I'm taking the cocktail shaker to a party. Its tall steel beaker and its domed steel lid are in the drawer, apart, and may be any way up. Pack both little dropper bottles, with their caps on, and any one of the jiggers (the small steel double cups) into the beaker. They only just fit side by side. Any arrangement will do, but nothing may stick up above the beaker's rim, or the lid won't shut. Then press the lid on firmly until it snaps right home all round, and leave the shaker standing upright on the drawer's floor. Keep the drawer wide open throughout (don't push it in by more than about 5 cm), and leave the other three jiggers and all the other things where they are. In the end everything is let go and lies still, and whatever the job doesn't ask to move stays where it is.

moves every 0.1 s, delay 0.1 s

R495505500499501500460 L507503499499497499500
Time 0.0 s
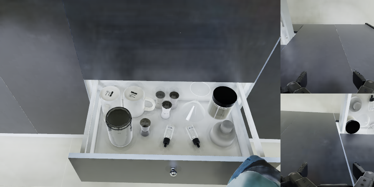C551 R618589368502586550400501502088 L398593376502589546400501503088

R490511499498501500460 L514506498497495499500
R476525498496502501460 L531513494494489498500
R467534497495503501476 L544517492491484497500
R454546496493504502490 L560523490488478495500
R449551496492505501500 L567526489487475494500
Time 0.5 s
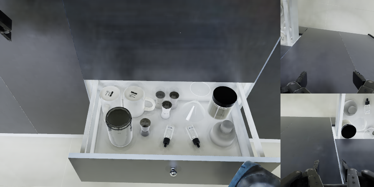C551 R607601367502589545400500505046 L413600373498593537402504483088

R445556495491505502500 L572529488486473494500
R446556496491506501500 L573528487486473494500
R446556495491505502500 L573528487485473494500
R446555496491505502500 L573528487485474494500
R446556495491505502500 L566526489487476495500
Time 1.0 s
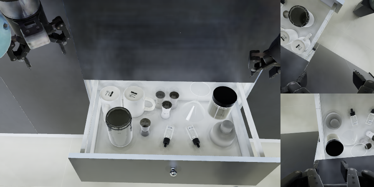C551 R581627365503595531401499514046 L446613367496599513418504442088

R446556495490506501500 L559523490489479495500
R446556495490505501500 L541516493492485497500
R446555495491505502500 L529510495494490497500
R446556495491505502500 L513504498498496499500
R445556495491506502500 L506501499
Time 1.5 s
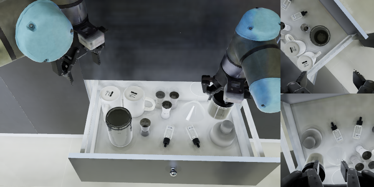C551 R557652363502599517403498523046 L464620364500600500434500425088

R446556496491505501500
R445554496491505502500
R451549496492505502500
R456544497493505502500
R469531498495503501500
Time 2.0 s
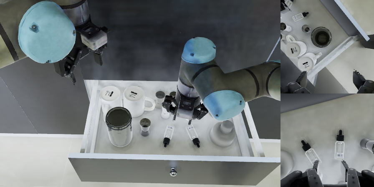C551 R534676360501600503405500531046 L464620364500600500434500425088

R478521499497502500500
R490509500
R496503501
hold
hold
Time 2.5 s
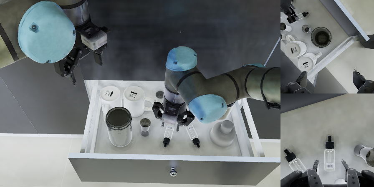C551 R528682360501600500405501533046 L464620364500600500434500425088

R499502502
R499505502
R499514502
R500521502
R501527501
R501526501
R501522500
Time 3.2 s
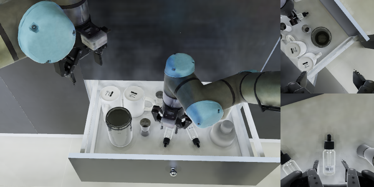C551 R528690361500600500405500532046 L464620364500600500434500425088

R500516500
R500510499
R500507499
R501504499
R500502500
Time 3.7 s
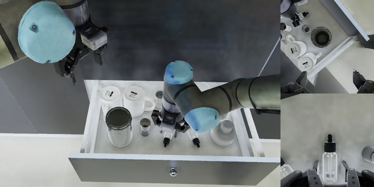C551 R528695361501600500405500533046 L464620364500600500434500425088

hold
hold
R500500500499500500460 L505499499502504498460
R500500500499500500460 L510498497504508497460
R500500500500500500460 L523495492509519493460
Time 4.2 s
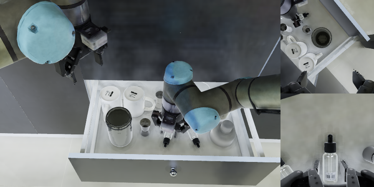C551 R528695361501600499405501532029 L466619364502600502430503428069

R500501500500500500471 L532493489512527491461
R501498500500500500472 L544490485517537487477
R500495499500500500472 L550489483519541486483
R500483499 L554488481521544484500
R500473500 L553488481521544484500
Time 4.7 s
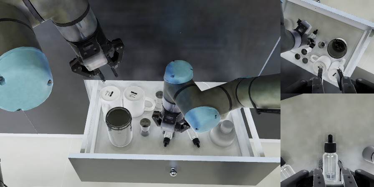C551 R528694361501600500405501533028 L486615357529594520407532480030

R498460498498503503490 L547489483519540486500
R497455495495507506490 L543490484516536488500
R493450489489516514490 L530494489511525492500
R490450485485522519490 L521497492508517494500
R485447483481530525490 L508500497504507498500
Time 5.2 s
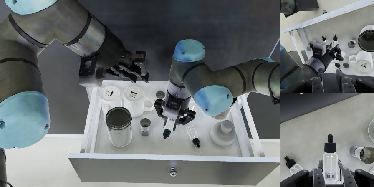C551 R526674357485598488413492548028 L503610351555581519419547535030

R483445485479534528490 L504501499501503499500
R482437492477536530490
R483432497477536530490
R486434504480532526490
R489439507483529523490
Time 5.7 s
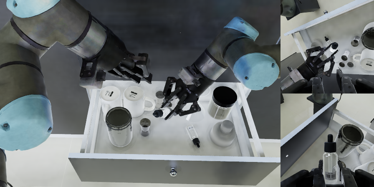C551 R518645353435573480458487590028 L504610350556581519420547537030

R493457507488519516490
R496470505492513512490
R499488503497505505490
R500494502499503502490
hold
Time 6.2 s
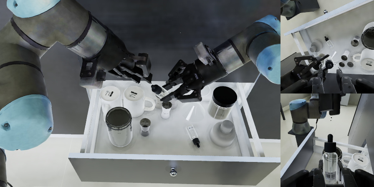C551 R516633356421559486478493597028 L504610351556581519420547537030

hold
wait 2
L501503501
L503506501
L506513503499501499500
L509517504498502499500
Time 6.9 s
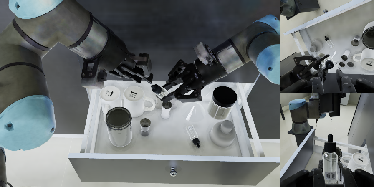C551 R516633356421559487478493597028 L505612351557580518420548537030

L511521505
L512521504498501500500
L510518503
L508514502
L505508501
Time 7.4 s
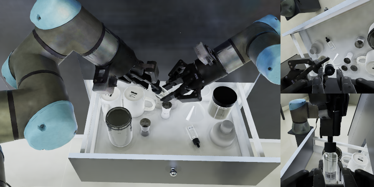C551 R516633356421559487478493597028 L510620353558580515421549537030

L503506500
L502503500
L501502499
hold
hold
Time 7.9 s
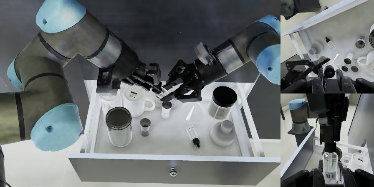C551 R516633356421559487478493597028 L511621353558580515421549537030

L499501500500500500470
L499500500500500500470
L500500500500500500472
L500500500500500500488
L500500500500500500491
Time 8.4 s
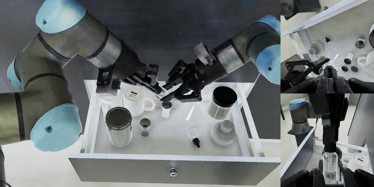C551 R516633356421559487478493597028 L511621353558580515421549537010

L500500500500500500491
R500500500500500500524 L500500500500500500491
R500500500500500500524
R501499500500500500524
R502499500500500500515
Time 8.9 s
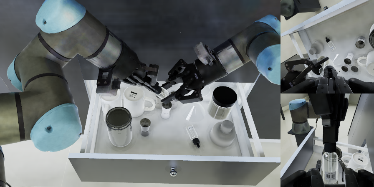C551 R516633356421559487478493597048 L511621353558580515421549537010

R508494501 L499501500
R514490503
R522490503503497498500 L489506503497497507491
R527495502505493497500 L480510506495494513491
R528514499512484492500 L463518511490488523491
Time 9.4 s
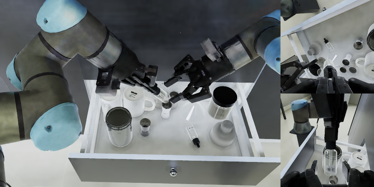C551 R523630356422561485474491596052 L507623354551585514417544533010

R527531496518477489500 L453525513487485530491
R524555494525467484500 L448526515486483532490
R522566492527462482500 L452524513487485530491
R522572495528457480500 L465517510490489522491
R525569498527455480500 L476512507493493515490
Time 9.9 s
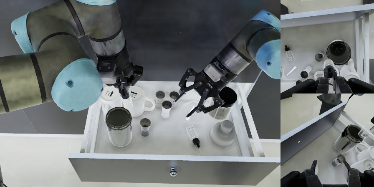C551 R534653354450584479427472563052 L487634360506600502400505507010

R528563503526453479500 L490506503497497507491
R529558506525453479500 L496503502499498503491
R526546508521457480500
R524538509518462481500
R517524507512473486500
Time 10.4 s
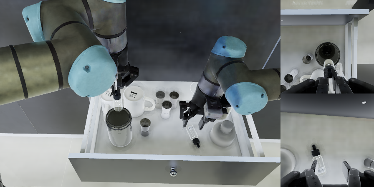C551 R547677356492599494401491490052 L484635360500600500400500504010

R511516505508482491500
R504506502503493496500
R502503500501497498500
hold
hold
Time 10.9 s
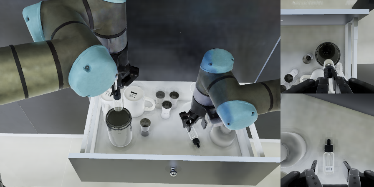C551 R550681357500600500403500475052 L484635360500600500400500504010

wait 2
L499501496
L499501492498500500491
L499508485497501500491
L499515482495501500491
L499528486496500500491
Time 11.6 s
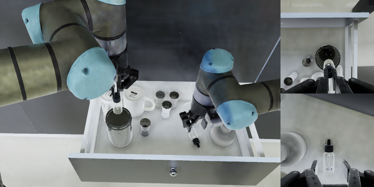C551 R550681357501600500403500475052 L484638356500600497400500504010

L499535492
L499541497498500501491
L499542498
L500539499498501501491
L499535499498500501491
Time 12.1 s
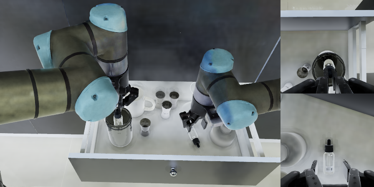C551 R550681357501600500403500475052 L484655355499600493400499504010

L499527499497500502491
L499523499497500502491
L500519499497500501490
L499518499498500501491
L499514499
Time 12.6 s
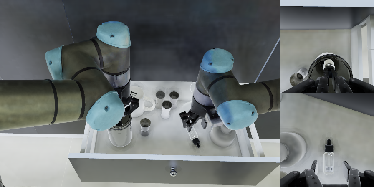C551 R550681357501600500403501475052 L484666355497599489400497504010

L499510499499501501490
L500505499
L500502499
hold
hold
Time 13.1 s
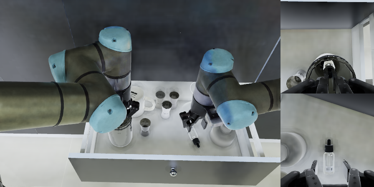C551 R550681357501600500403501475052 L484668354496599489400497504010

R500503499500500500494 L499501500500500500514
R500506499500500500494 L500500500500500500507
R500515498500500500495 L500500500500500500507
R500521497
R501527497 L500495500
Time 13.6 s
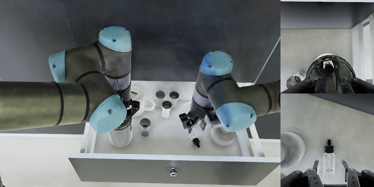C551 R550686357500600500403501475046 L483668354496599489400497505016

R501527498 L500490500
R500522498 L500478500
R500517498 L500470500
R500510499 L500459505502500499500
R500507499 L499455510504500499500
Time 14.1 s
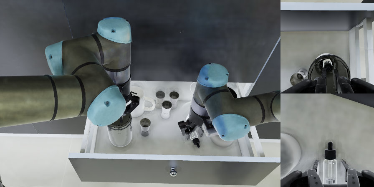C551 R550695357501600500403501475046 L483658355496599489400497505016

R500503499 L497454518506500498500
R500502499 L496458522508500497500
L496469520507500497500
L497479516506500498500
L498490508
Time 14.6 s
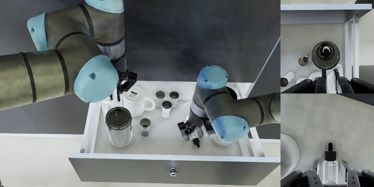C551 R550695357501600500403501475046 L482641363500600499400500504016

L499495504
hold
hold
hold
R500500500500500500460 L505495498501499497514
R500499500500500500460 L510491495502497495514
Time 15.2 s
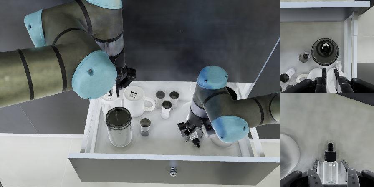C551 R550696357501600500403501475045 L482640364501600500400501504017

R500499500500500500460 L522481489504494488513
R500500500500500500471 L530474485505492484500
R500497500500500500471 L540464480507489477500
R500495500500500500471 L544460477508487475500
R500484500 L543461478509488476500
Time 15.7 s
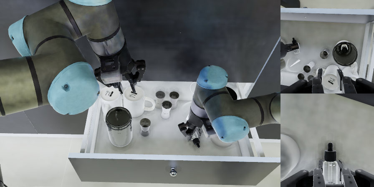C551 R550695356501600500403500475029 L497627357528595511405529491030

R499475501 L538465480508489479500
R496463499499504503490 L527476486505493485500
R492459496497507505490 L518484490503495490500
R482459491491518511490 L508494496501498496500
R474464487486525515490 L503498498
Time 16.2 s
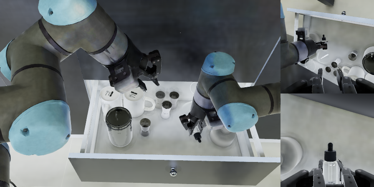C551 R547680354495600495402494483029 L509616351546585523415550484030

R465466485480535521490
R461466485478539523490
R459460490474543523490
R460455494472543522490
R463446503470542522490
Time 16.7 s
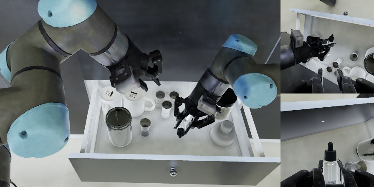C551 R530663349452584477420468550029 L508616351546586523415550484030

R466442508469541522490
R474443515471536520490
R479448516473531518490
R487462514481521513490
R492472510487515509490
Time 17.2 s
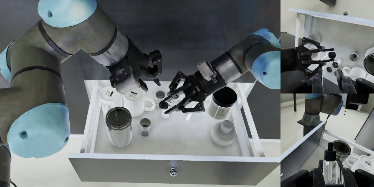C551 R518639354418554482469484594029 L508616351546586523415550484030

R497487505494507504490
R499494503498503501490
hold
hold
hold
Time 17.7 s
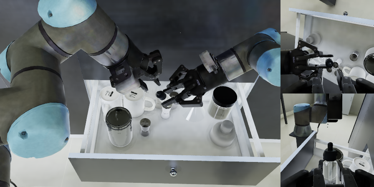C551 R517636355415551484475488596029 L508616351546586523415550484030

hold
L502503500
L503506500
L506513501
L509518502
L511522503
L511522503
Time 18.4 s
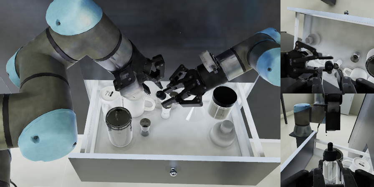C551 R517636355415551484475488596029 L511622352547585523415551484030

L509518503
L508514503
L505508502
L503506501
L501503501
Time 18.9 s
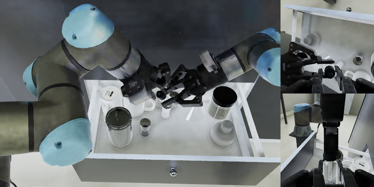C551 R517636355415551484475488596029 L514627353547585523415551484030

hold
hold
hold
L500500500500500499470
L500500500500500499470
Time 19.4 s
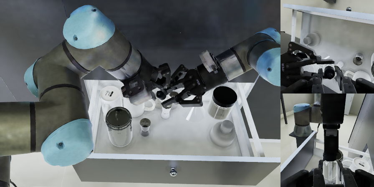C551 R517636355415551484475488596029 L515628353547585523415551484029

L500500500500500500471
L500500500500500501488
L500500500500500500490
L500500500500500500490
L500500500500500500490
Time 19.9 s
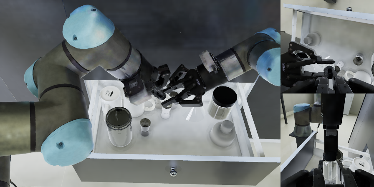C551 R517636355415551484475488596029 L515628353547585523416551484010

hold
R500500500500500500540
R500499500500500500540
R501499500500500500540
R502499500500500500540
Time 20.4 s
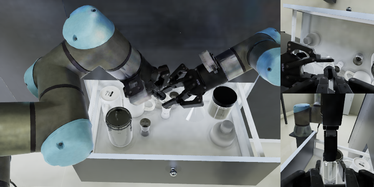C551 R517636355415551484475488596050 L514628353547585523415551484010

R507497501500500500538
R512494502500500500525 L499500500
R523491504500500498514 L489503502498503505490
R532491505501500496500 L479505505497506510490
R543502505503499489500 L459509510493510520490
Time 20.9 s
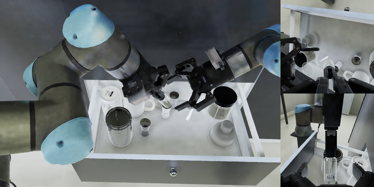C551 R524633356416552484474488596087 L511629354542588520412545486010

R548514503505497484500 L446513513491513526490
R553533501507496475500 L440514515490514529490
R554543500508496471500 L444514514491514528490
R555551499508496467500 L459510510493510521490
R554551499508496468500 L471507507495506514490
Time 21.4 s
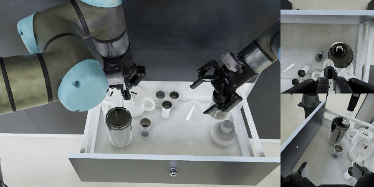C551 R548647357443581487465490593087 L487634359505600502400505502010

R555551499508495467500 L487503503498502505490
R554551498509496467500 L495501502
R549546498508496470500
R544541498507497474500
R531528499504497482500
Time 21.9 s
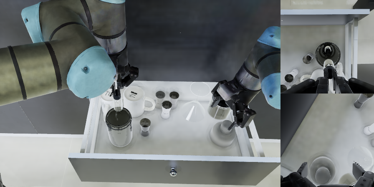C551 R573670357492600498455498589087 L484635360500600500400500504010

R521520499503498487500
R509509499501499495500
R504505498
hold
hold
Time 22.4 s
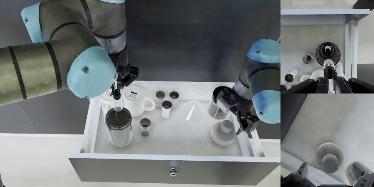C551 R576674357500600500454500589087 L484635360500600500400500504010

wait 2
L501502497501500500490
L501504494502500499490
L502513491504500499490
L502520491505500498490
L502529494506501498490
L501531498506501498490
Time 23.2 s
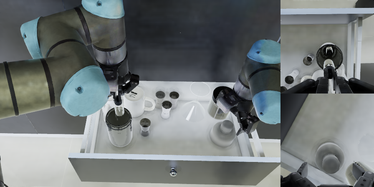C551 R576674356500600500454500589087 L485642357503600506400503504010

L500531501506500498490
L500528501506500498490
L500525500505500498490
L500523499503500499490
L500522498
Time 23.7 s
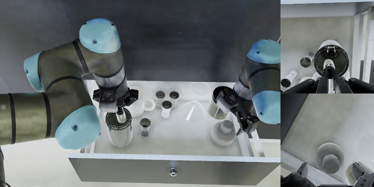C551 R576674356500600500454500589087 L485654358506599514400505505010

L499522498502500500490
L499521497
L498520497
L499519497
L499519497
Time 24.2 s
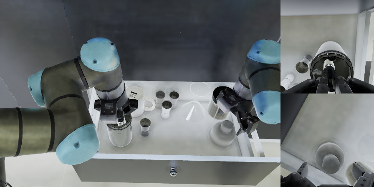C551 R576674356500600500454500589087 L484663357506598516400506505010

L500514498
L500510499
L500504499
L499503499
hold
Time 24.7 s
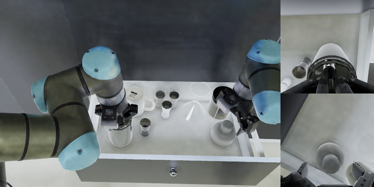C551 R576674356500600500454500589087 L484667356506599516400505505010

hold
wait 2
L500500500500500500514
L500500500500500500507
L500499500500500500507
hold
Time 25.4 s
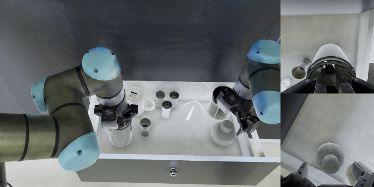C551 R576674356500600500454500589087 L484667356506599516400505505017

L500493500
L501488500
L501476500
L501470500500501500500
L509468500500510503500
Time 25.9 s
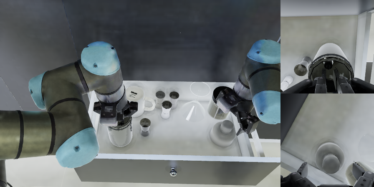C551 R576674356500600500454500589087 L484660356506599516400505505017

L516473500500519505500
L530486500500535511500
L538498500500546514500
L545513500499554517500
L545521501499554516500
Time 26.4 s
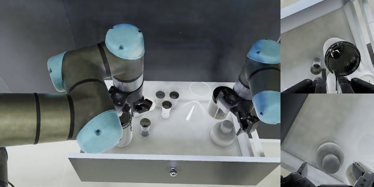C551 R576674356500600500454500589087 L498655356498599515419490557017

L536528501499543513500
L526531500500532510500
L513527500500516505500
L507522500500507502500
L501512500
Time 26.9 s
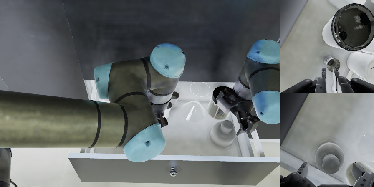C551 R576674356500600500454500589087 L509667356491598517454481587017

L499506500
hold
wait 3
L500504501500500500507
L499507501500500500507
L498516503500500500507
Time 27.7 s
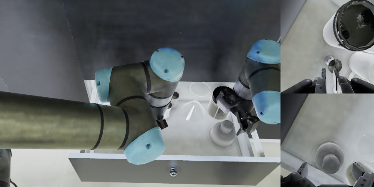C551 R576674356500600500454500589087 L509669356491598517454481587023

L497521504
L498525504
L498524504
L498520503
L498515503
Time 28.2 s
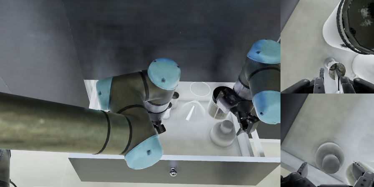C551 R576674356500600500454500589087 L508679358492598517454481587024

L499509501
L499506501
L499503500
hold
hold
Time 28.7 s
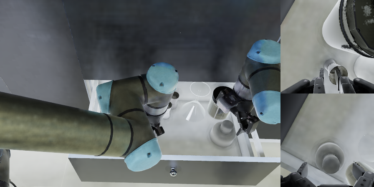C551 R576674356500600500454500589087 L507682358491598517454481587024

hold
hold
L500500500500500501476
L500500500500500501476
L501500500500500500478
L501500500500500500494
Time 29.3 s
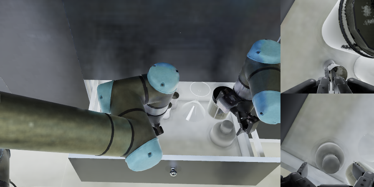C551 R576674356500600500454500589087 L507682358491598517454481587005

L500499500500500500495
L499497500500500500495
L500489500500500500495
L500481500
L500467500
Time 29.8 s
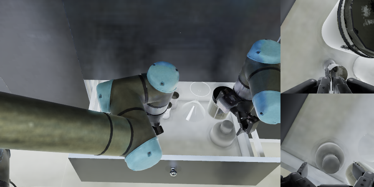C551 R576674356500600500454500589087 L507679358490598516454481587005

L500457499501499499495
L497445496501496499495
L493441493500493499495
L488436489500489500495
L486434486500486500495
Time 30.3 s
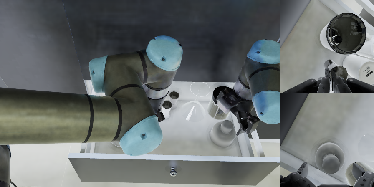C551 R576674356500600500454500589087 L505655356490598516448481583005

L484432484500484500495
L484433484500484499495
L482443487500483499495
L481453489500482499495
L478483498500478500495
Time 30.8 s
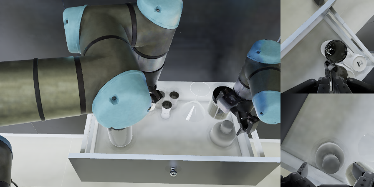C551 R576674356500600500454500589087 L497628349486598513428481566005

L475505505500475500495
L474530512500475500495
L475537514500476499495
L482533511500483500495
L488523508500488500495
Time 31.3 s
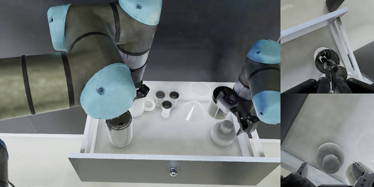C551 R576674356500600500454500589087 L486638354483598507408481536005

L495510503500495500495
L497504502
hold
hold
L499506501500489501495
L499513501500479502495
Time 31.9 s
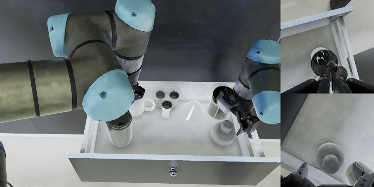C551 R576674356500600500454500589087 L485640354482598506406481529005

L499523502501472505495
L499528502501474508495
L498530501500484511495
L498529501500494511495
L499526500500500508495
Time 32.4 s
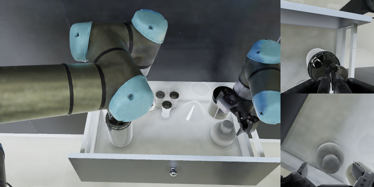C551 R576674356500600500454500589087 L484652355469595499405469498005

L500524500500500505495
L500519500
L500516500
L500511500
L500508500
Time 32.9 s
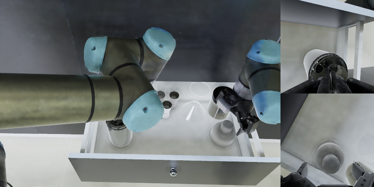C551 R576674356500600500454500589087 L484661355465594499406465498005

L500504500
hold
hold
hold
L499503500500500497495
L499505500500500495495
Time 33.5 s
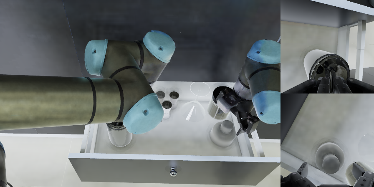C551 R576674356500600500454500589087 L484662355465594499406465498005

L498508500500500491495
L499510500501500490495
L498510500501500491495
L499507500501500494495
L499503500
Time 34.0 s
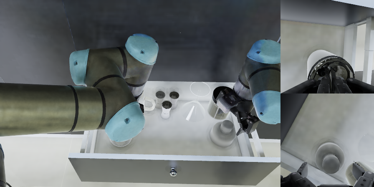C551 R576674356500600500454500589087 L483666355478597500403478498005

hold
hold
hold
R500503501 L500499501500500500514
R500506501 L500499501500500500507
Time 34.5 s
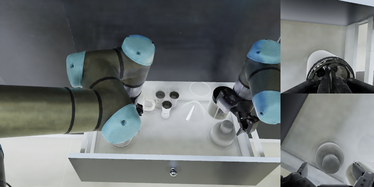C551 R576674357500600500454500589087 L483667355479598500402479498005

R500515501 L500499500500500500507
R500522501 L501499500
R501530501 L500494500
R501533501 L500490500
R500532500 L500480500
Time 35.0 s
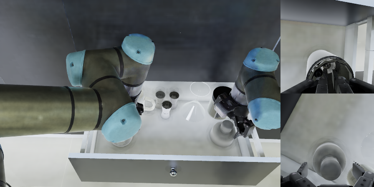C551 R577684357500600500454500589087 L483665355478598500402478498012

R500528499 L501473500
R500521499 L500462505500500496500
R500516499 L499457510500500493500
R500509499 L497456517500500488500
R499506499 L496459520500500486500
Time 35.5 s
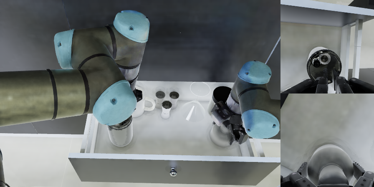C551 R577693357500600500454500589087 L483649358486599500401486498012

R500503499 L496470518500500487500
R500502499 L498479514500500490500
R500501499 L499491507500500495500
L500495504
hold
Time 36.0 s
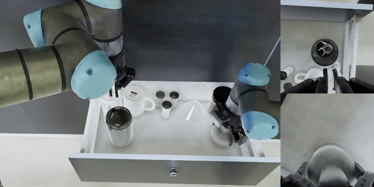C551 R577694357500600500454500589087 L481640363500600500400500498012

hold
hold
hold
R499500500500500500460 L494499500500499498500
R500500500500500500460 L488497501500498497500
R500500500500500500460 L474493501501495493500
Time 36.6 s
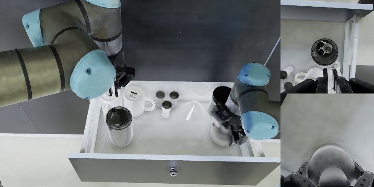C551 R577694357500600500454500589082 L480639364502600500400502497012

R500500500500500499460 L464490502502492490500
R500498500500500499460 L450486503503490486500
R500497500500500500460 L444484504502489485500
R500487500 L446485503502490485500
R500478502 L452487503502490487500
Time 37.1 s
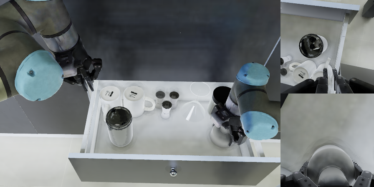C551 R577693357500600499454501589082 L458633365521598505404522483012

R497464502500499500490 L467491502502493491500
R494457501500497500490 L477493501501495494500
R483449499501492500490 L491497500500499497500
R474447498501488500490 L496499500
R461447497501482500490
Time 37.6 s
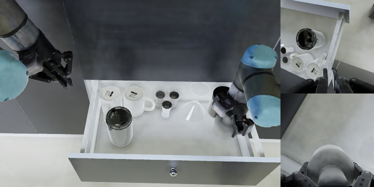C551 R571674356500600499446500584082 L449631366530595508408531477012

R454448496500478500490
R448449495500475500490
R448449495500475500490
R447450494501475500490
R448450494501475500490
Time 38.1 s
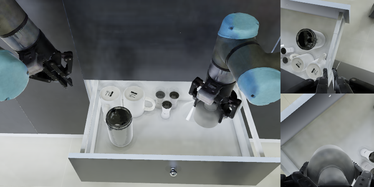C551 R549650354500600499419501559082 L449631366530595508408531477012

R446455495500475500490
R446459497500475500490
R442475499500473500490
R439487501500471500490
R435506505500469500490
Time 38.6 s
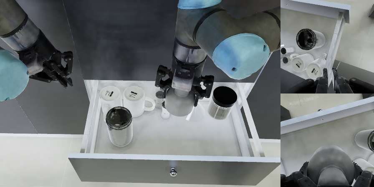C551 R523636353500600499402501521082 L449631366530595508408531477012

R433515507500469500490
R432523508500468501490
R432522508500468500490
R438520508500471501490
R445518507500474500490
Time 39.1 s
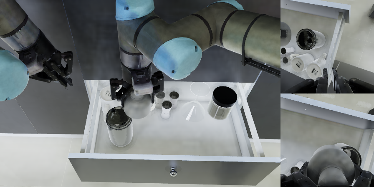C551 R493644356501600499404500471082 L449630366530595508408531477012

R462513505500482500490
R473509503500487500490
R488503502500495500490
R494501501
hold
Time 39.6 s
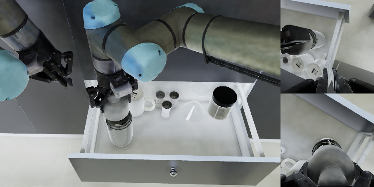C551 R482648357501600499411500454082 L449631366530595508408531477012

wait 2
R501503499
R503507497501499501490
R505514496
R506515495
R504514497
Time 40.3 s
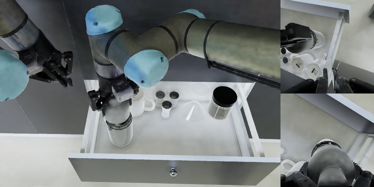C551 R483652356500600500412500453082 L449631366530595508408531477012

R503510499
R501507501
R501506501
R500504500
hold
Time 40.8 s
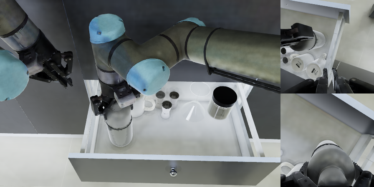C551 R484656356500600500412500453082 L449631366530595508408531477012

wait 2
R501501500
R500502500
R500504500
R500506500
R500506500
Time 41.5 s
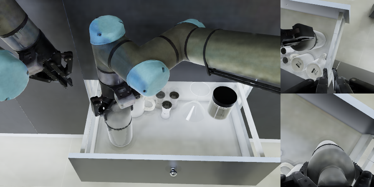C551 R484657356500600500412500453082 L449631366530595508408531477012

R501505500
R501503500
R501503499
R501502499
R501502499
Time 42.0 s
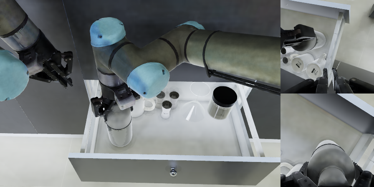C551 R484658356499600501412500453083 L449631366530595508408531477012

R501502499
R501502499
R501502499
R501502499
R501502499
R501502499
R501502499
R501502499
R501502499
R501500499
R501499499
R500495499
R500492500
R499491501
R499491501
R499494501
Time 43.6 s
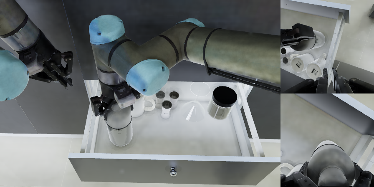C551 R484656356500600500412500453082 L449631366530595508408531477012

R499496501
R499497501
R499497501
R499498501
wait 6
R500501500
R500502500
R500505499
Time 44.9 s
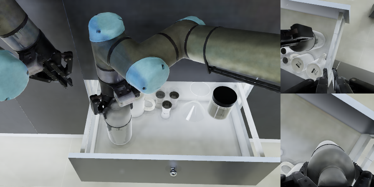C551 R483655356500600500412500453082 L449631366530595508408531477012

R501508499
R501509499
R501508500
R501505499
R501504499
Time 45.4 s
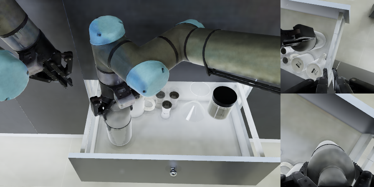C551 R483657356499600500412500453082 L449631366530595508408531477012

R501503499
R501502500
R501502500
R501502500
R501502500
hold
R501501500501501500514
R500500500501501500505
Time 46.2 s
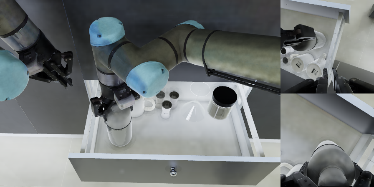C551 R483658356500600500412500453082 L449631366530595508408531477012

R500496500501500500505
R499493499
R499482500
R499472500
R499456500
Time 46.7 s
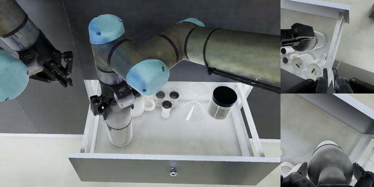C551 R484652356500600501412500453087 L449631366530595508408531477012

R499448500
R499445500
R499449500
R500463500
R499474500
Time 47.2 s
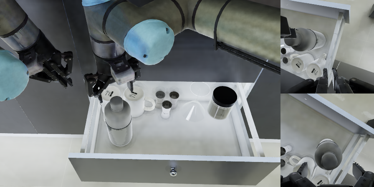C551 R484631356500600501412500453087 L449631366530595508408531477012

R500488500
R499493500
hold
hold
hold
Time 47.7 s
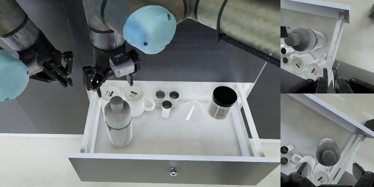C551 R484628356500600501412500453087 L449631366530595508408531477012

hold
hold
hold
hold
hold
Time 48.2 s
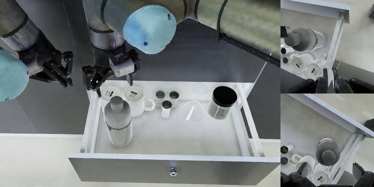C551 R483628356500600501412500453087 L449631366530595508408531477012

hold
hold
hold
hold
hold
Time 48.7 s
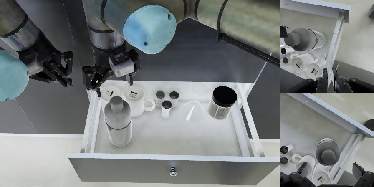C551 R483628356500600501412500453087 L449631366530595508408531477012

done
